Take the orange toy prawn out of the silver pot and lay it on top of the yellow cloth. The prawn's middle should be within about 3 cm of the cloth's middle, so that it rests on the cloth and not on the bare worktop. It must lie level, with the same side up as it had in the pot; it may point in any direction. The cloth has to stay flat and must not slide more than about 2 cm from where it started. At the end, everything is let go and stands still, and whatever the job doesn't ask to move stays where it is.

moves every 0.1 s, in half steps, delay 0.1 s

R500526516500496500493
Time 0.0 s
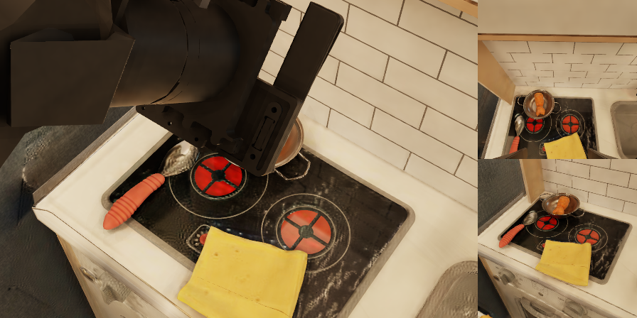C555 R498590325543567560581500442074

R500552530502494500493
R499572540500492500500
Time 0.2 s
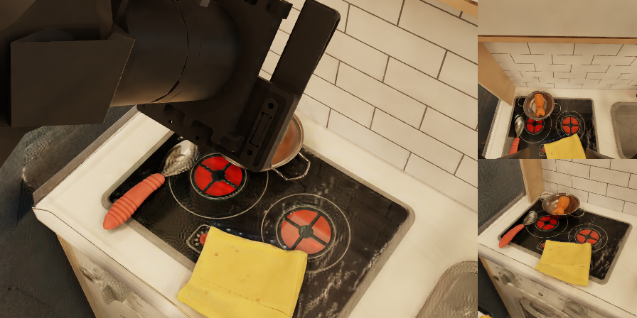C555 R498590326544566562581500442067

R498594543498490502496
R502596548498490500494
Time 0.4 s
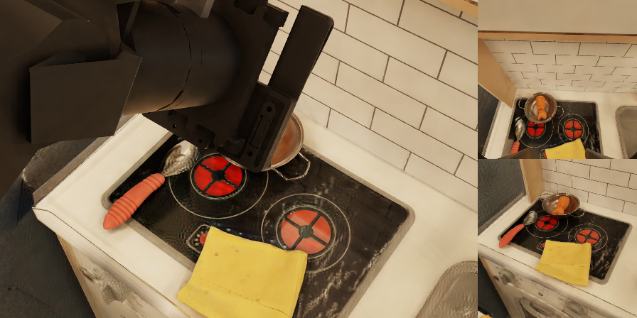C555 R498593328543565563582500443068

R504588548500490500500
R503586552502488498496
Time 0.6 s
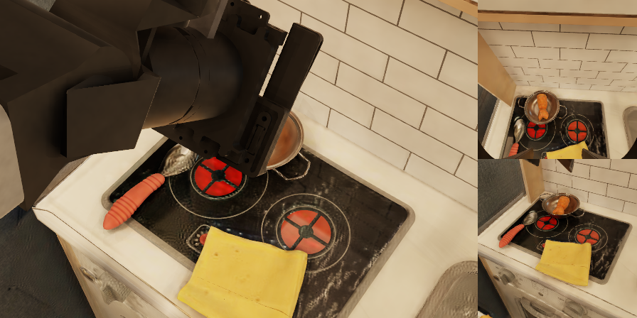C555 R498602332541566563583500445061

R503586554504486497494
R501586550504486497500
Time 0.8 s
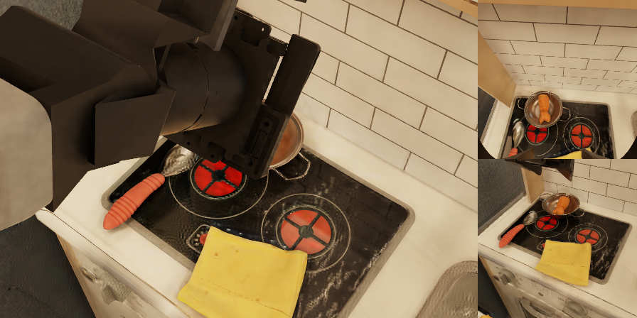C555 R499608335540566564585500447056

R501588550504486497496
R500584548504486497493
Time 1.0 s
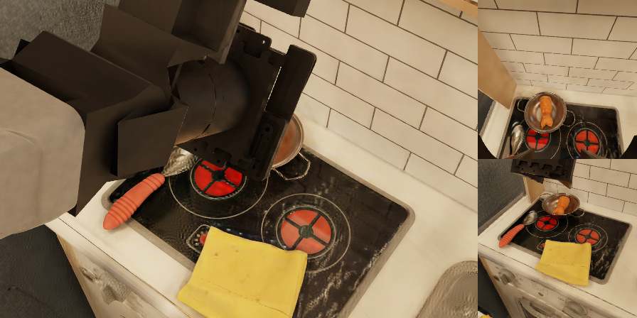C555 R499612338539566565586500448056

R500576546504486497500
R499560534502488498500
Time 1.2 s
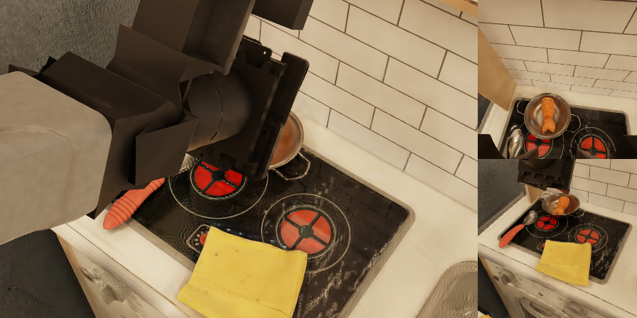C555 R500620342537565566587500451049

R498552527502490498494
R495548523502490500494
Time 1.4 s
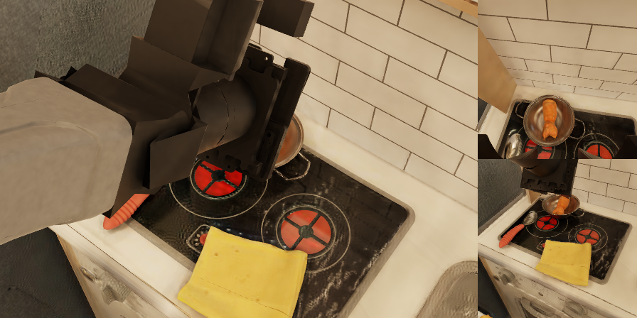C555 R500623345537564567588500452050

R494552517500490500500
R489554512496492503500
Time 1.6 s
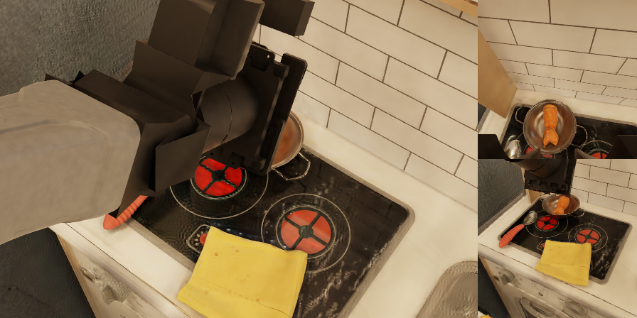C555 R501625348537562569588500453043

R489550506496492503500
R489546506496492503500
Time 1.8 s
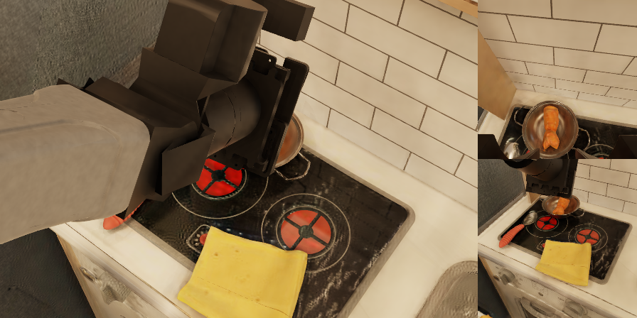C555 R502627349536562570589500454044

R488544504496492503500
R488548502494492503500
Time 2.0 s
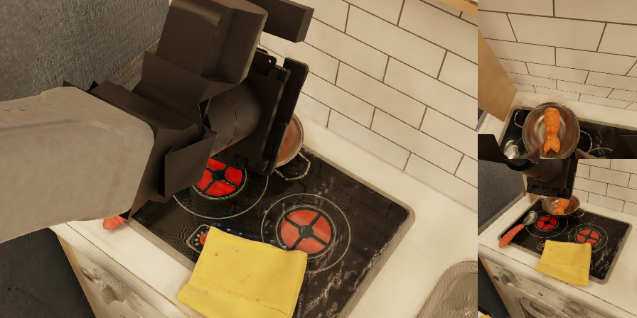C555 R502628350536561571589500455044

R486548500492492503500
R485544496492494503500
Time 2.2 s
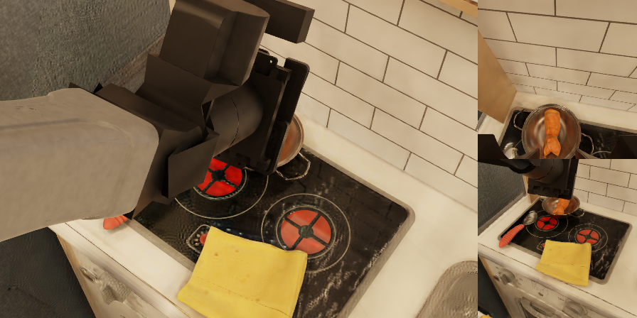C555 R502629351535561571590500455044

R483540494492494503500
R485534492492494503500
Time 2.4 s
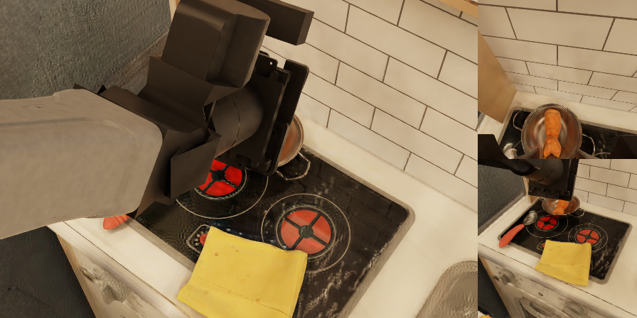C555 R502630351535561571590500456044

R485534490493496505500
R484536488493496505500
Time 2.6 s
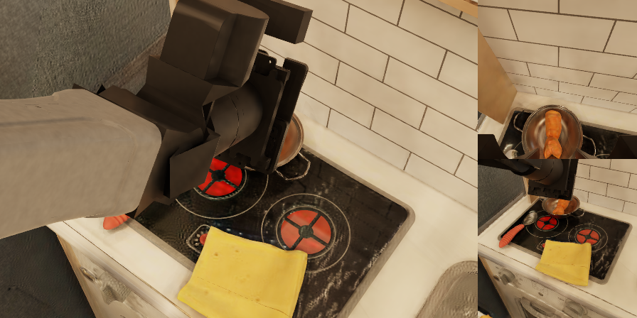C555 R502629352535560572590500456044

R484536488493496505500
R486534490493496505500
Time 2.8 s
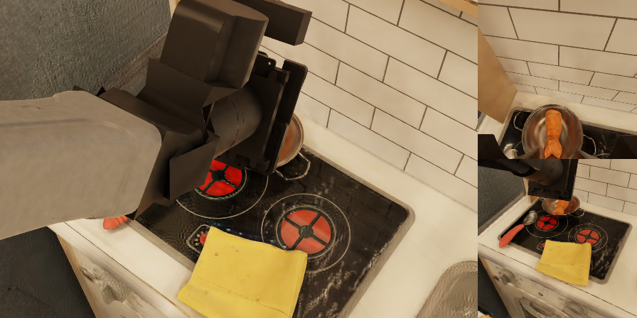C555 R502631351535561571590500456044

R491522495494496503500
R496506499
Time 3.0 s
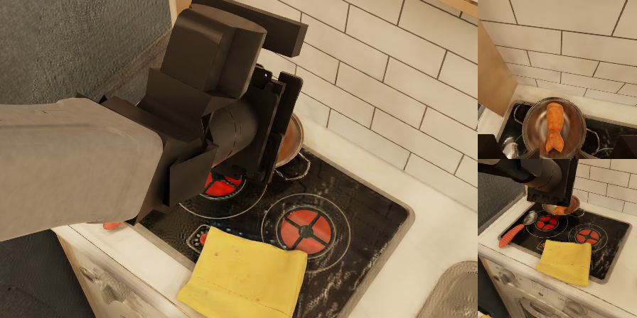C555 R501634350533563570590500457044

hold
hold
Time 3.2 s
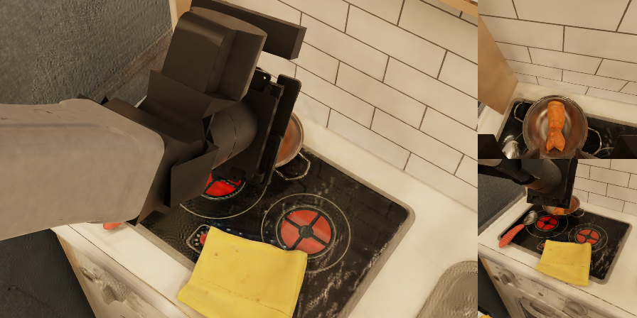C555 R500634350532563570591500458044

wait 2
R511500525
R520500546
R523498549
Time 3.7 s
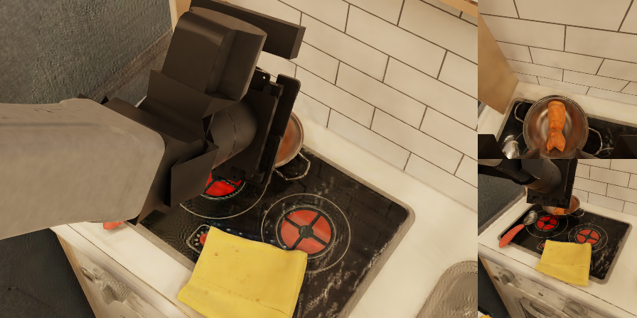C555 R500635351532564570591500458044

R525498549
R522502541
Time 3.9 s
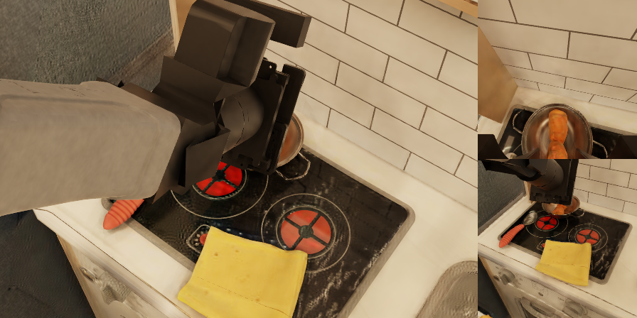C555 R502636355531564570591500459044

R522508541
R518504530
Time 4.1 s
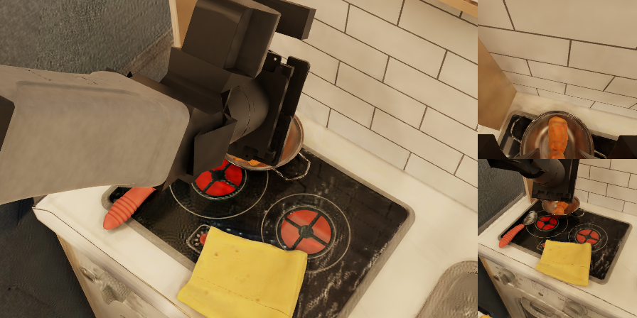C555 R503637358531564570591500459044

R515504522504506499500
R514502516504506497500
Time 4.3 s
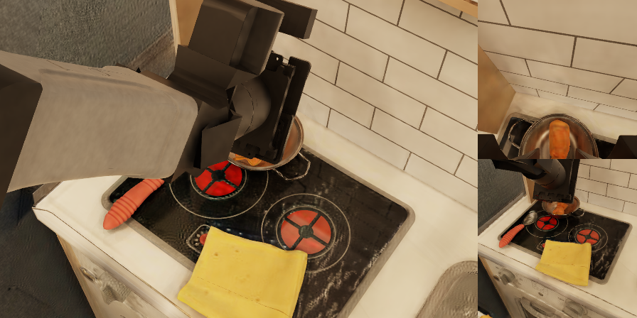C555 R503639359530565570592500460044

R514506514506506497500
R514508512504506497500
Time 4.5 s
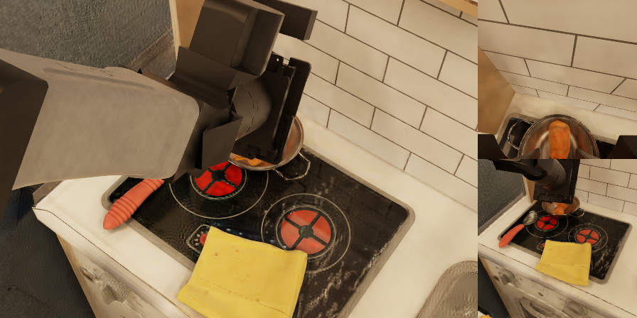C555 R503640360530565570592500460044

R512508511504506497500
R511512509504506497500
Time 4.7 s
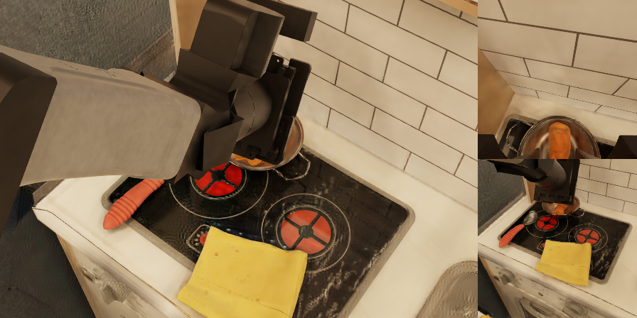C555 R503640360530565570592500460044

R509516507504506499500
R510514503
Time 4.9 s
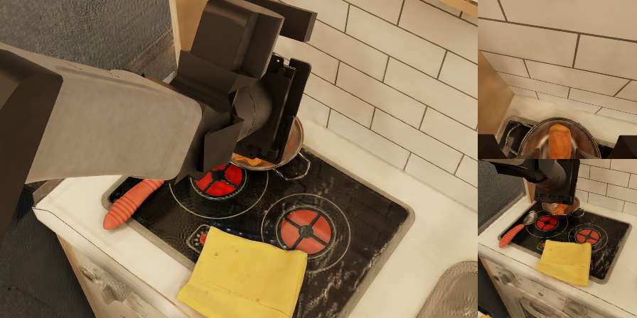C555 R504641361531564571592500460044

R508512501
R508506501
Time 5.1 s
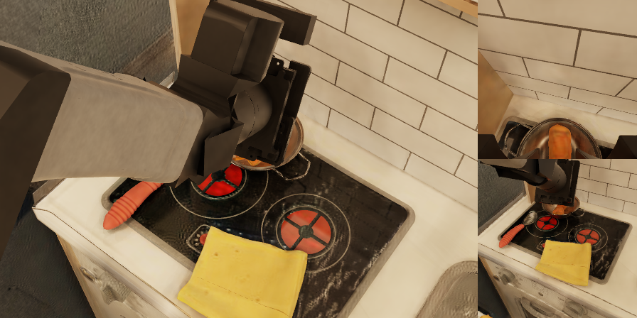C555 R504642361531564571592500460044

R508504501
R508504501
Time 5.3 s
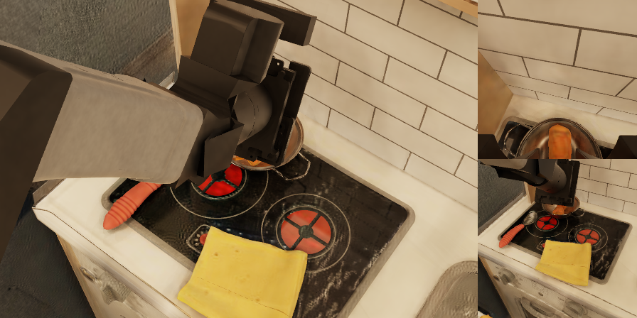C555 R504642361531563571592500460044

R508506499
R506506499
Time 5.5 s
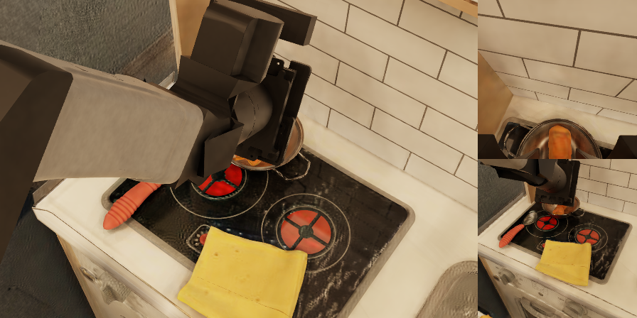C555 R504642361531563571592500460044

R506504497
R506502497
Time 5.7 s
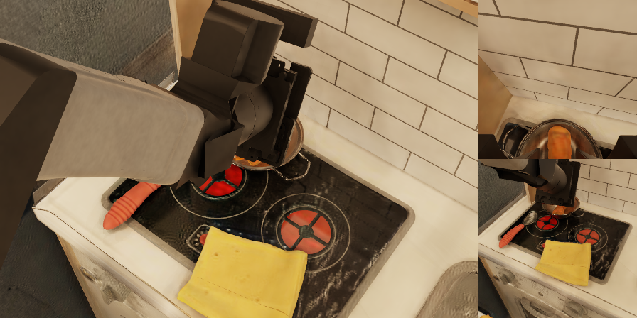C555 R504642361531563571591501459044

R504500499
hold
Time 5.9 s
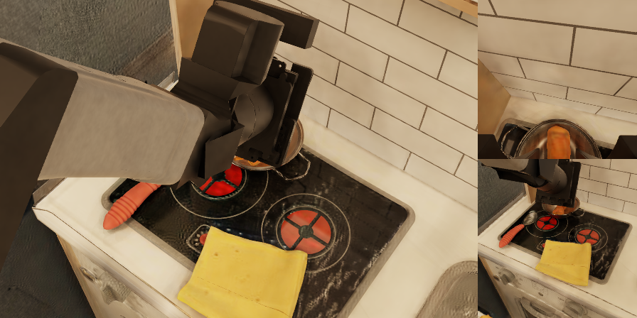C555 R504642361532563571591501458044

hold
hold
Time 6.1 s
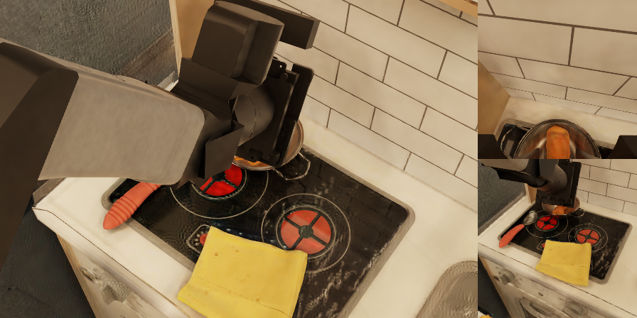C555 R505642361532563571591501458044

hold
R500500500498498500460
R500500500498498500460
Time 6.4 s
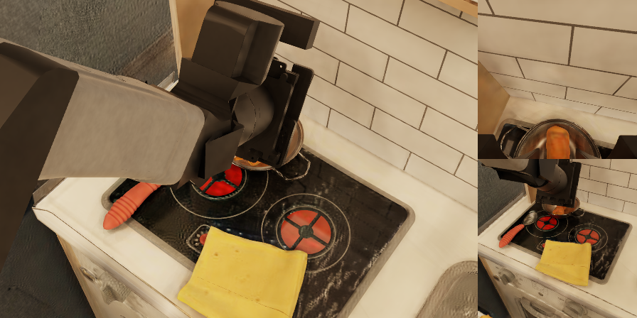C555 R505642361532563570591501458037

R500500500500498500470
R500498500500498500476
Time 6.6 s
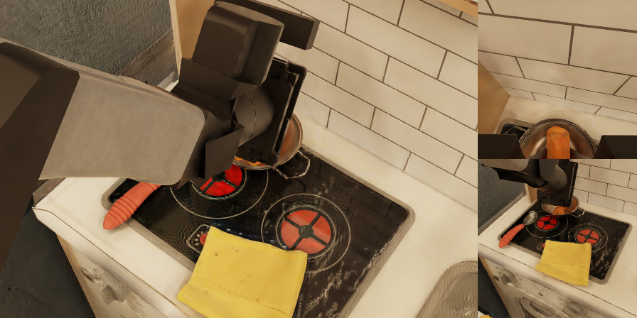C555 R505642361532563570591501458025

R498498500500498500476
R498498500500498498476
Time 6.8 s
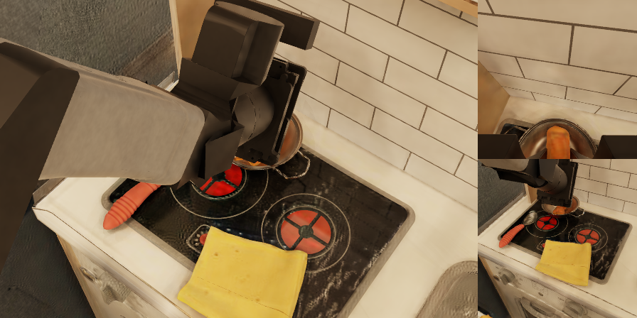C555 R505642361532563570591501458025

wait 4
R500488500
R500476500
R500456500
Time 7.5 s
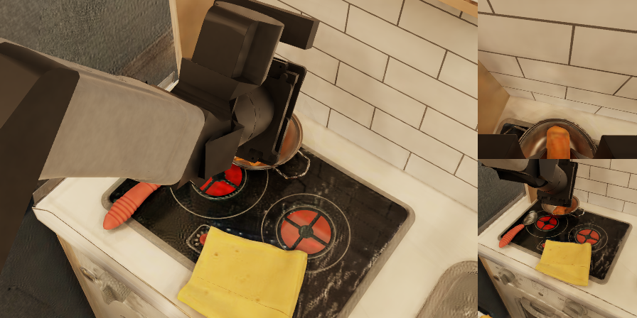C555 R505642361532563570591500458025

R500436500
R499424476500502500490
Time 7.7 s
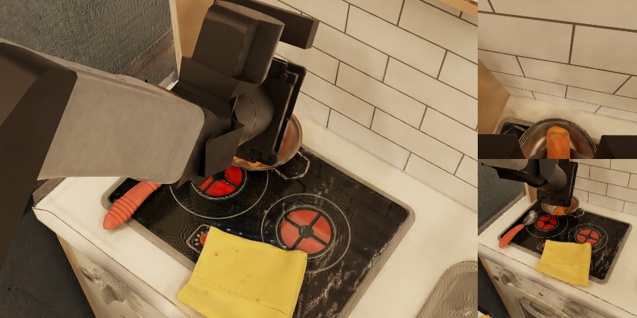C555 R504642361532564570591500458025

R500416454504504497490
R499428448504506497490
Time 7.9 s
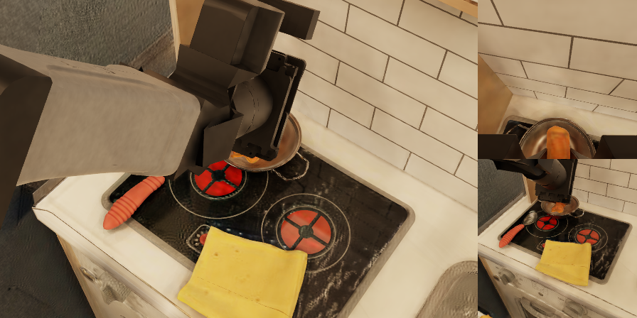C555 R504637359532565569591500458025

R500458425502510500490
R496488410496512503490
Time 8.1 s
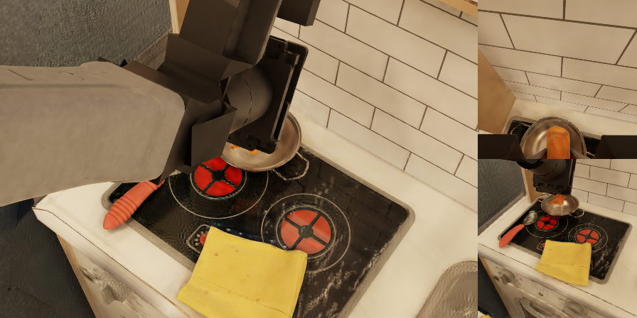C555 R504630356534562571590500456025

R490502396495514505490
R492496424496510503490
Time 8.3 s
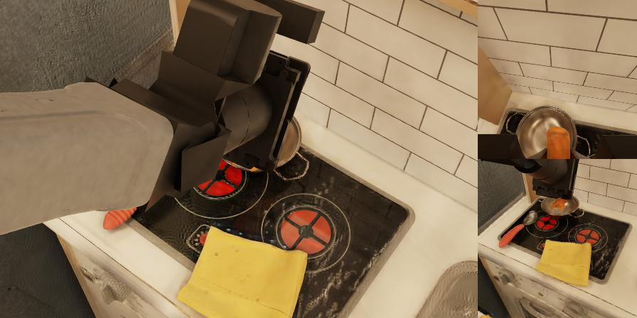C555 R504630349536563569589500454025

R495490432500512500490
R497492430504512497490
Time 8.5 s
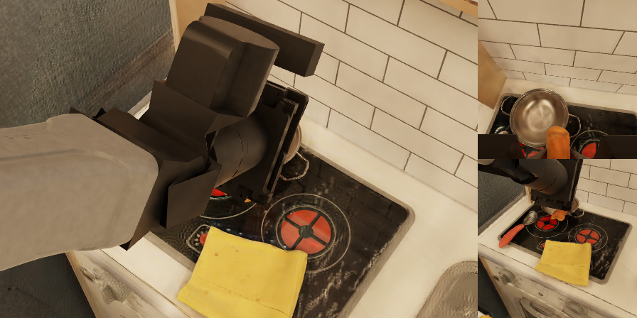C555 R503631342537564567587500451025

R496500410502514500490
R501496431504512499490
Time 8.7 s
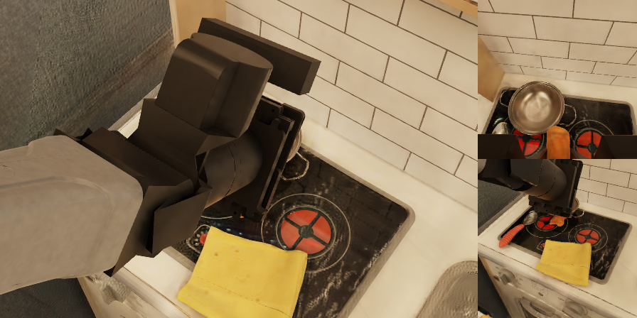C555 R502632336539565566586500449025

R503502445504510497490
R500512452504506497490
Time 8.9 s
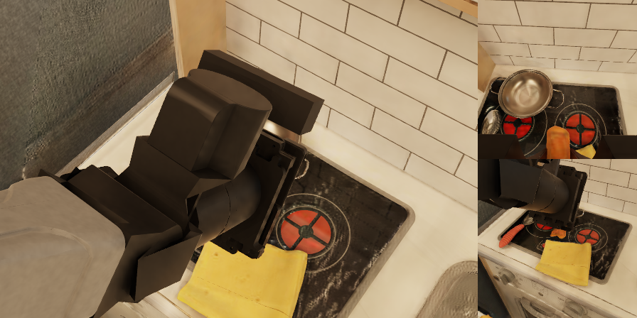C555 R502632330541565564584500445025

R497522446504504497490
R500518454506504497490
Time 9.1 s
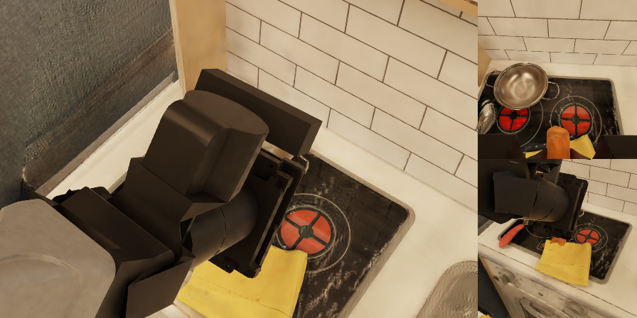C555 R501635325542566562583500444025

R503500475507500495490
R505496495509498493490
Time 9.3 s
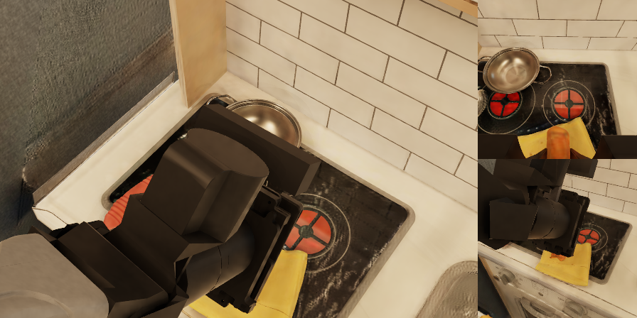C555 R501638320543568560581500442025

R507496505511498492490
R506502503509498495490
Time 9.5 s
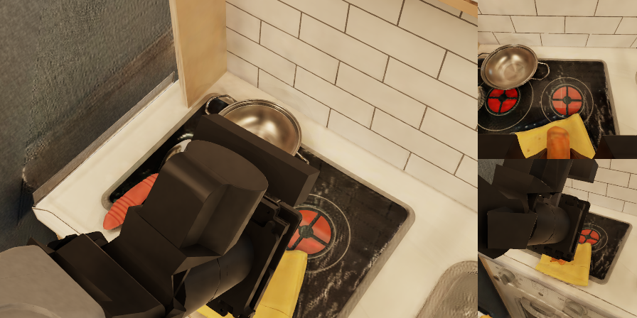C555 R501639319543567561582500442025

R504506501508498497490
R506508501508498497490
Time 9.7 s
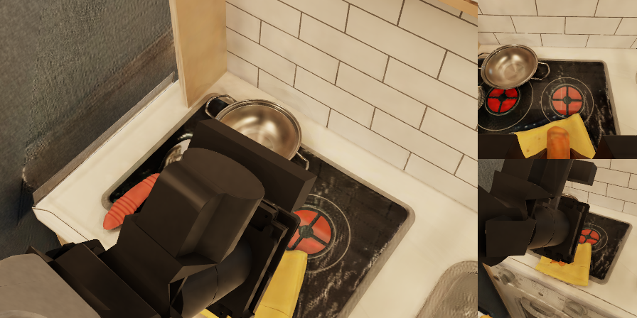C555 R501640319544566562582500442025

R504512501506498497490
R502514502506498497490
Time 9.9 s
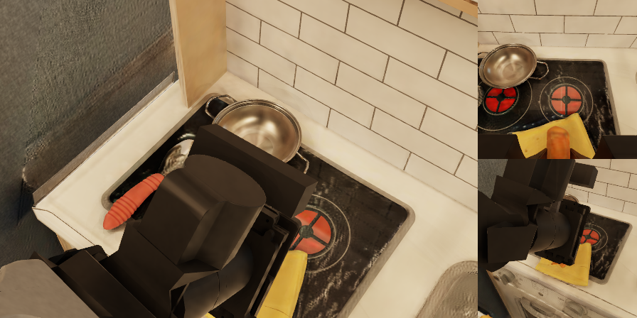C555 R501641319544565562582500442025

R503508504506498497490
R505502503506498497490
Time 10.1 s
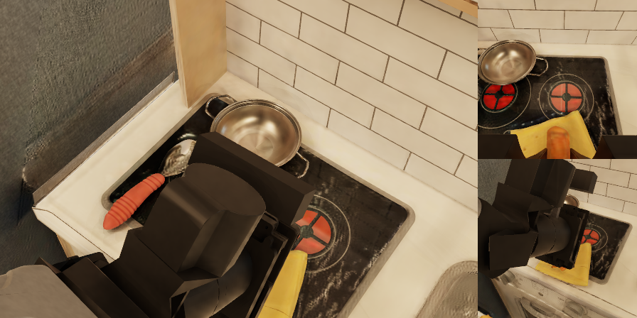C555 R501643318544565562582500442025

R505496505506500497490
R505494505506500497490
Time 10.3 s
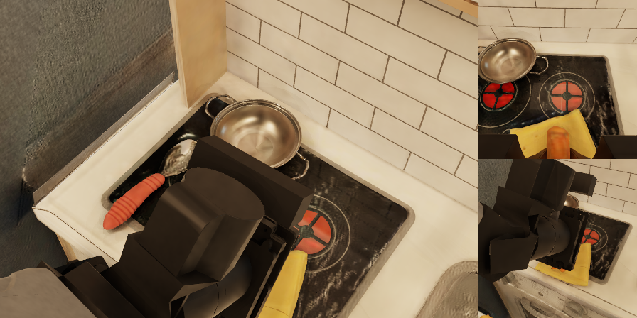C555 R501643318544565562582500443025

R503496504
hold
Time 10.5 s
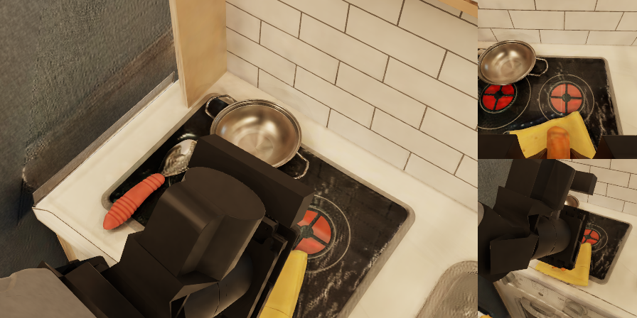C555 R501643319544564563582500443025

hold
hold
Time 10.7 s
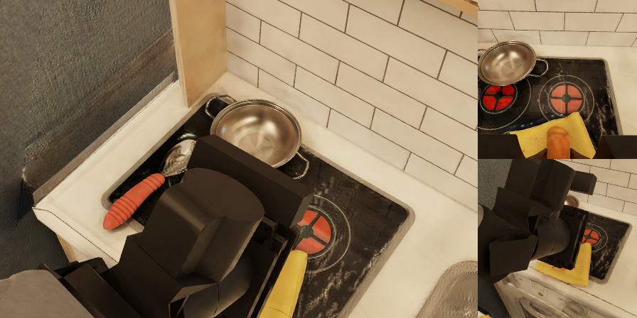C555 R501643319544564563582500443025

hold
hold
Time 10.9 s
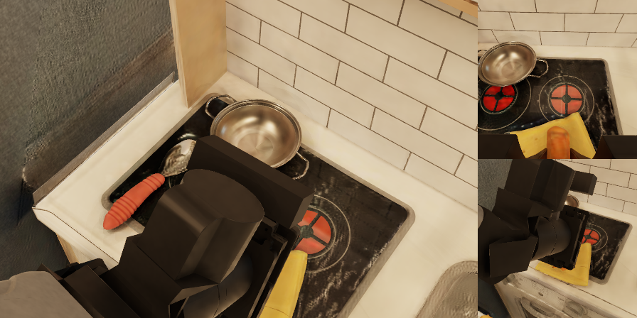C555 R501642319544563564582500443025

hold
hold
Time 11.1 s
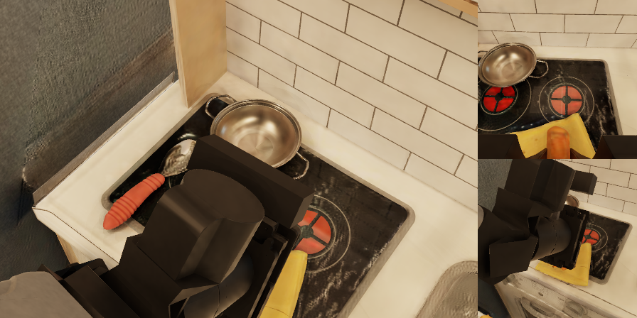C555 R501642319544563564582500443025

R500500500500500500520
R500500500500500500520
R500500500500500500519
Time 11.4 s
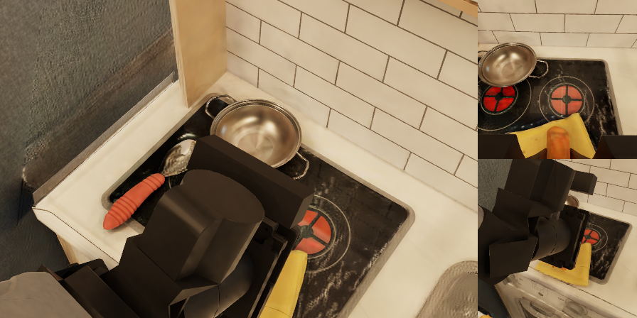C555 R501642319544563564582500443034

hold
hold
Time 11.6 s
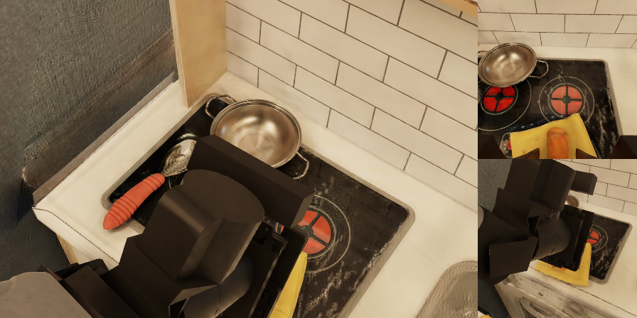C555 R501642319544563564582500443044

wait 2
R497476494
R492452489
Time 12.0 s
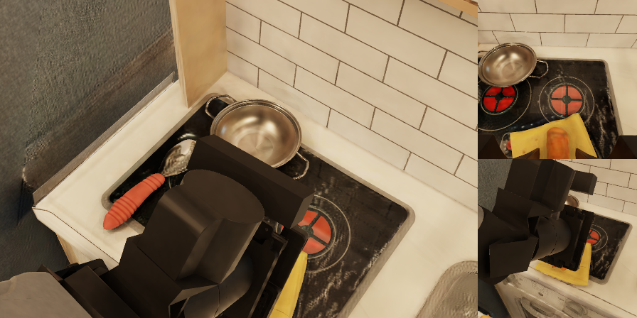C555 R501642319544563564582500443044

R480428472
R472416459
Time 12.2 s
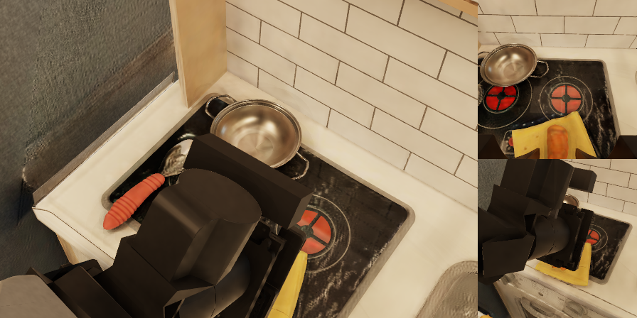C555 R501639318545562564582500443044

R470436458
R470466460493498507500
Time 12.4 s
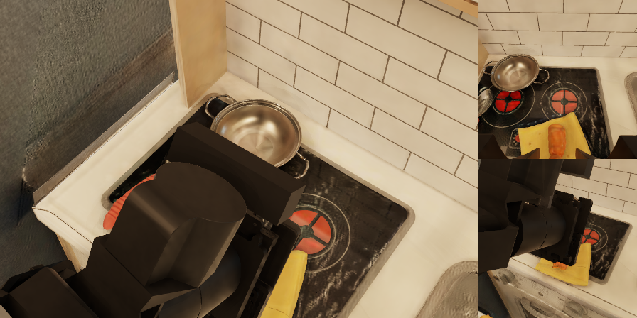C555 R499631315547559566581500442044

R469494466489498510500
R474500471489498510500
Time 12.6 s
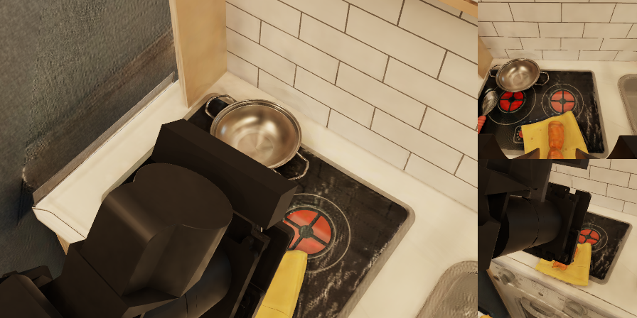C555 R498629313547559566581500442044

R479492479493498505500
R483488480494498503500
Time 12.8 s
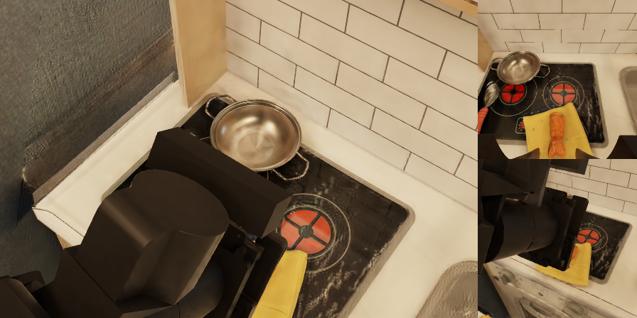C555 R496629311545562564581501442044

R487486482
R487484482
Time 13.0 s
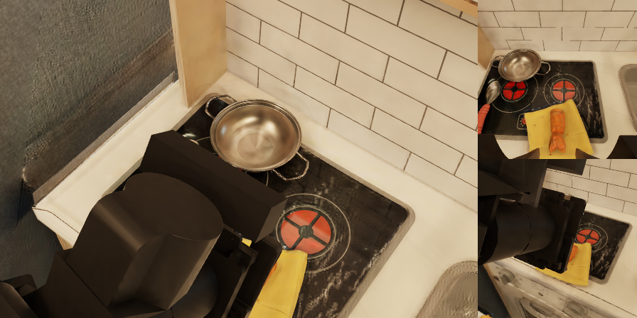C555 R495628310545562564581501442044

R490486485
R493488491
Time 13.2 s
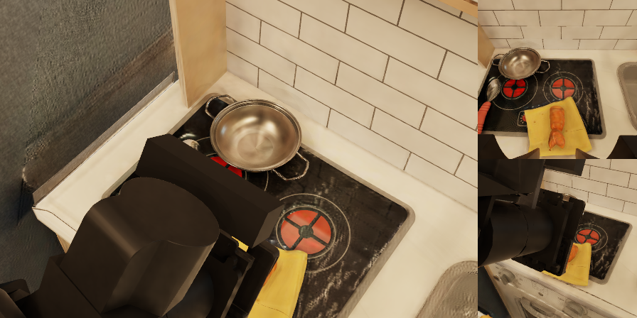C555 R494628308545563564581501442044

R495490495
R498490498
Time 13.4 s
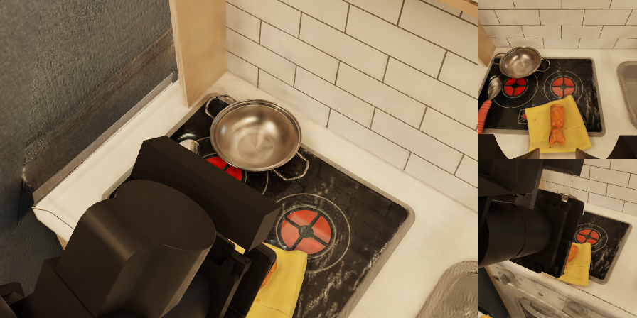C555 R494628308545563563581501442044

R498490498
R500488500
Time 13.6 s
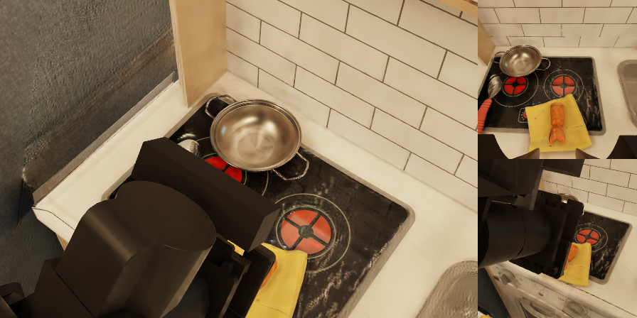C555 R493628307544564563581501442044

R500486502
R502486502
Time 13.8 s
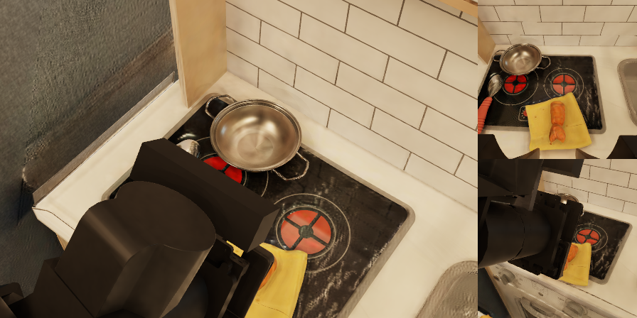C555 R493628307544564563581501442044

R502490502
hold
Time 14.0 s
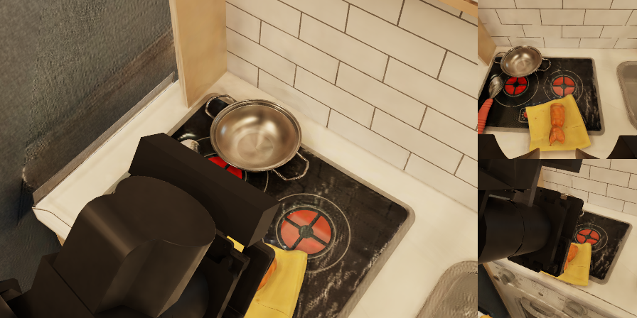C555 R493627307544564563582501442044

hold
hold
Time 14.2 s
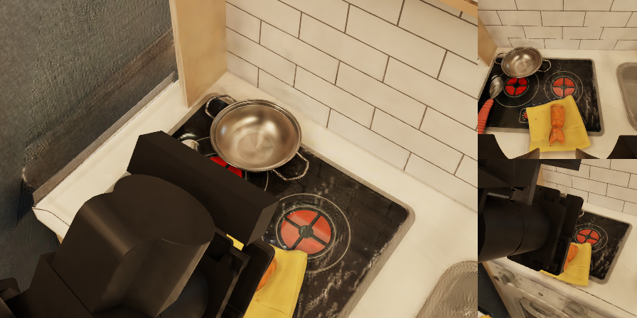C555 R493626307544563563582500443044

hold
hold
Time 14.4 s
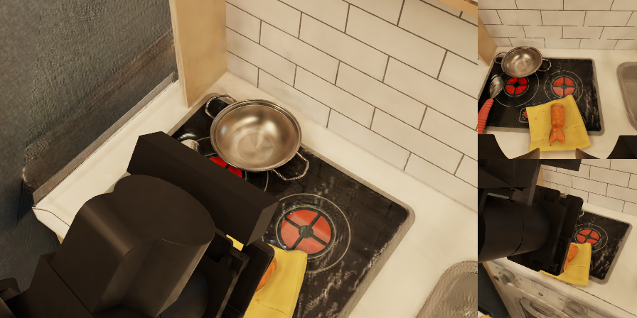C555 R493626307544564563582500443044

hold
hold
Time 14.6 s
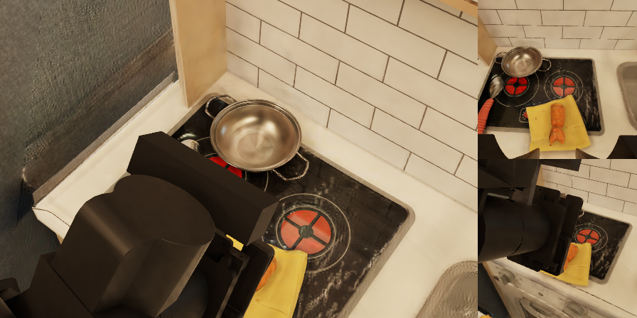C555 R493626307544564563582500443044

hold
hold
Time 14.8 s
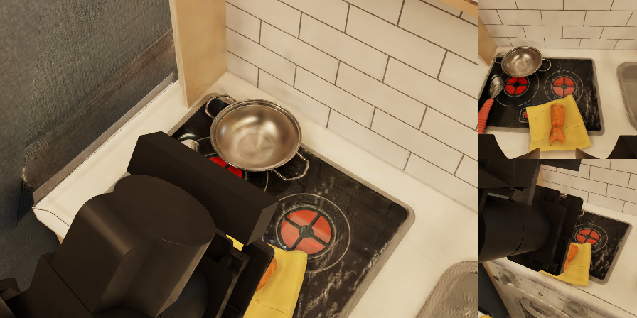C555 R493626307544564563582500443044

hold
hold
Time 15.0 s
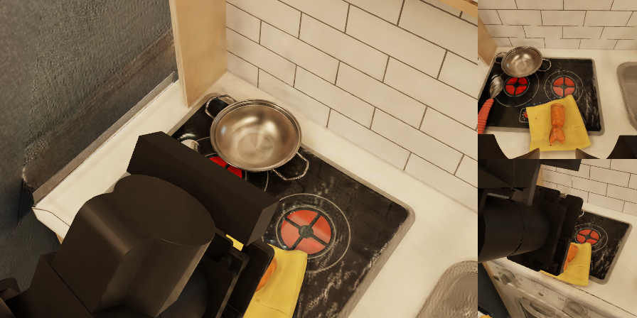C555 R493626307544564563582500443044

hold
hold
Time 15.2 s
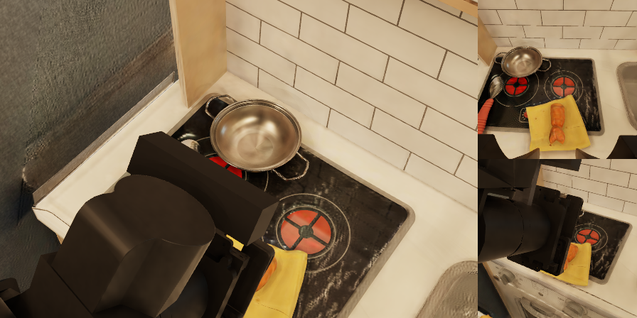C555 R493626307544564563582500443044

hold
hold
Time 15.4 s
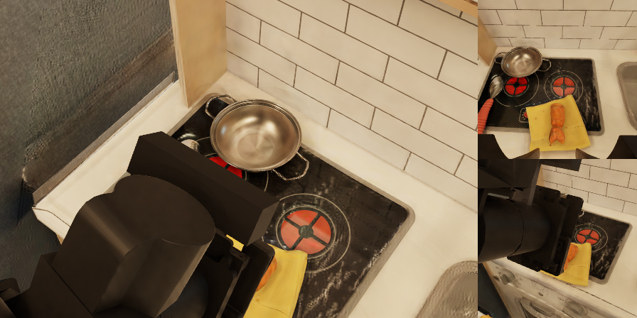C555 R493626307544564563582500443044

done
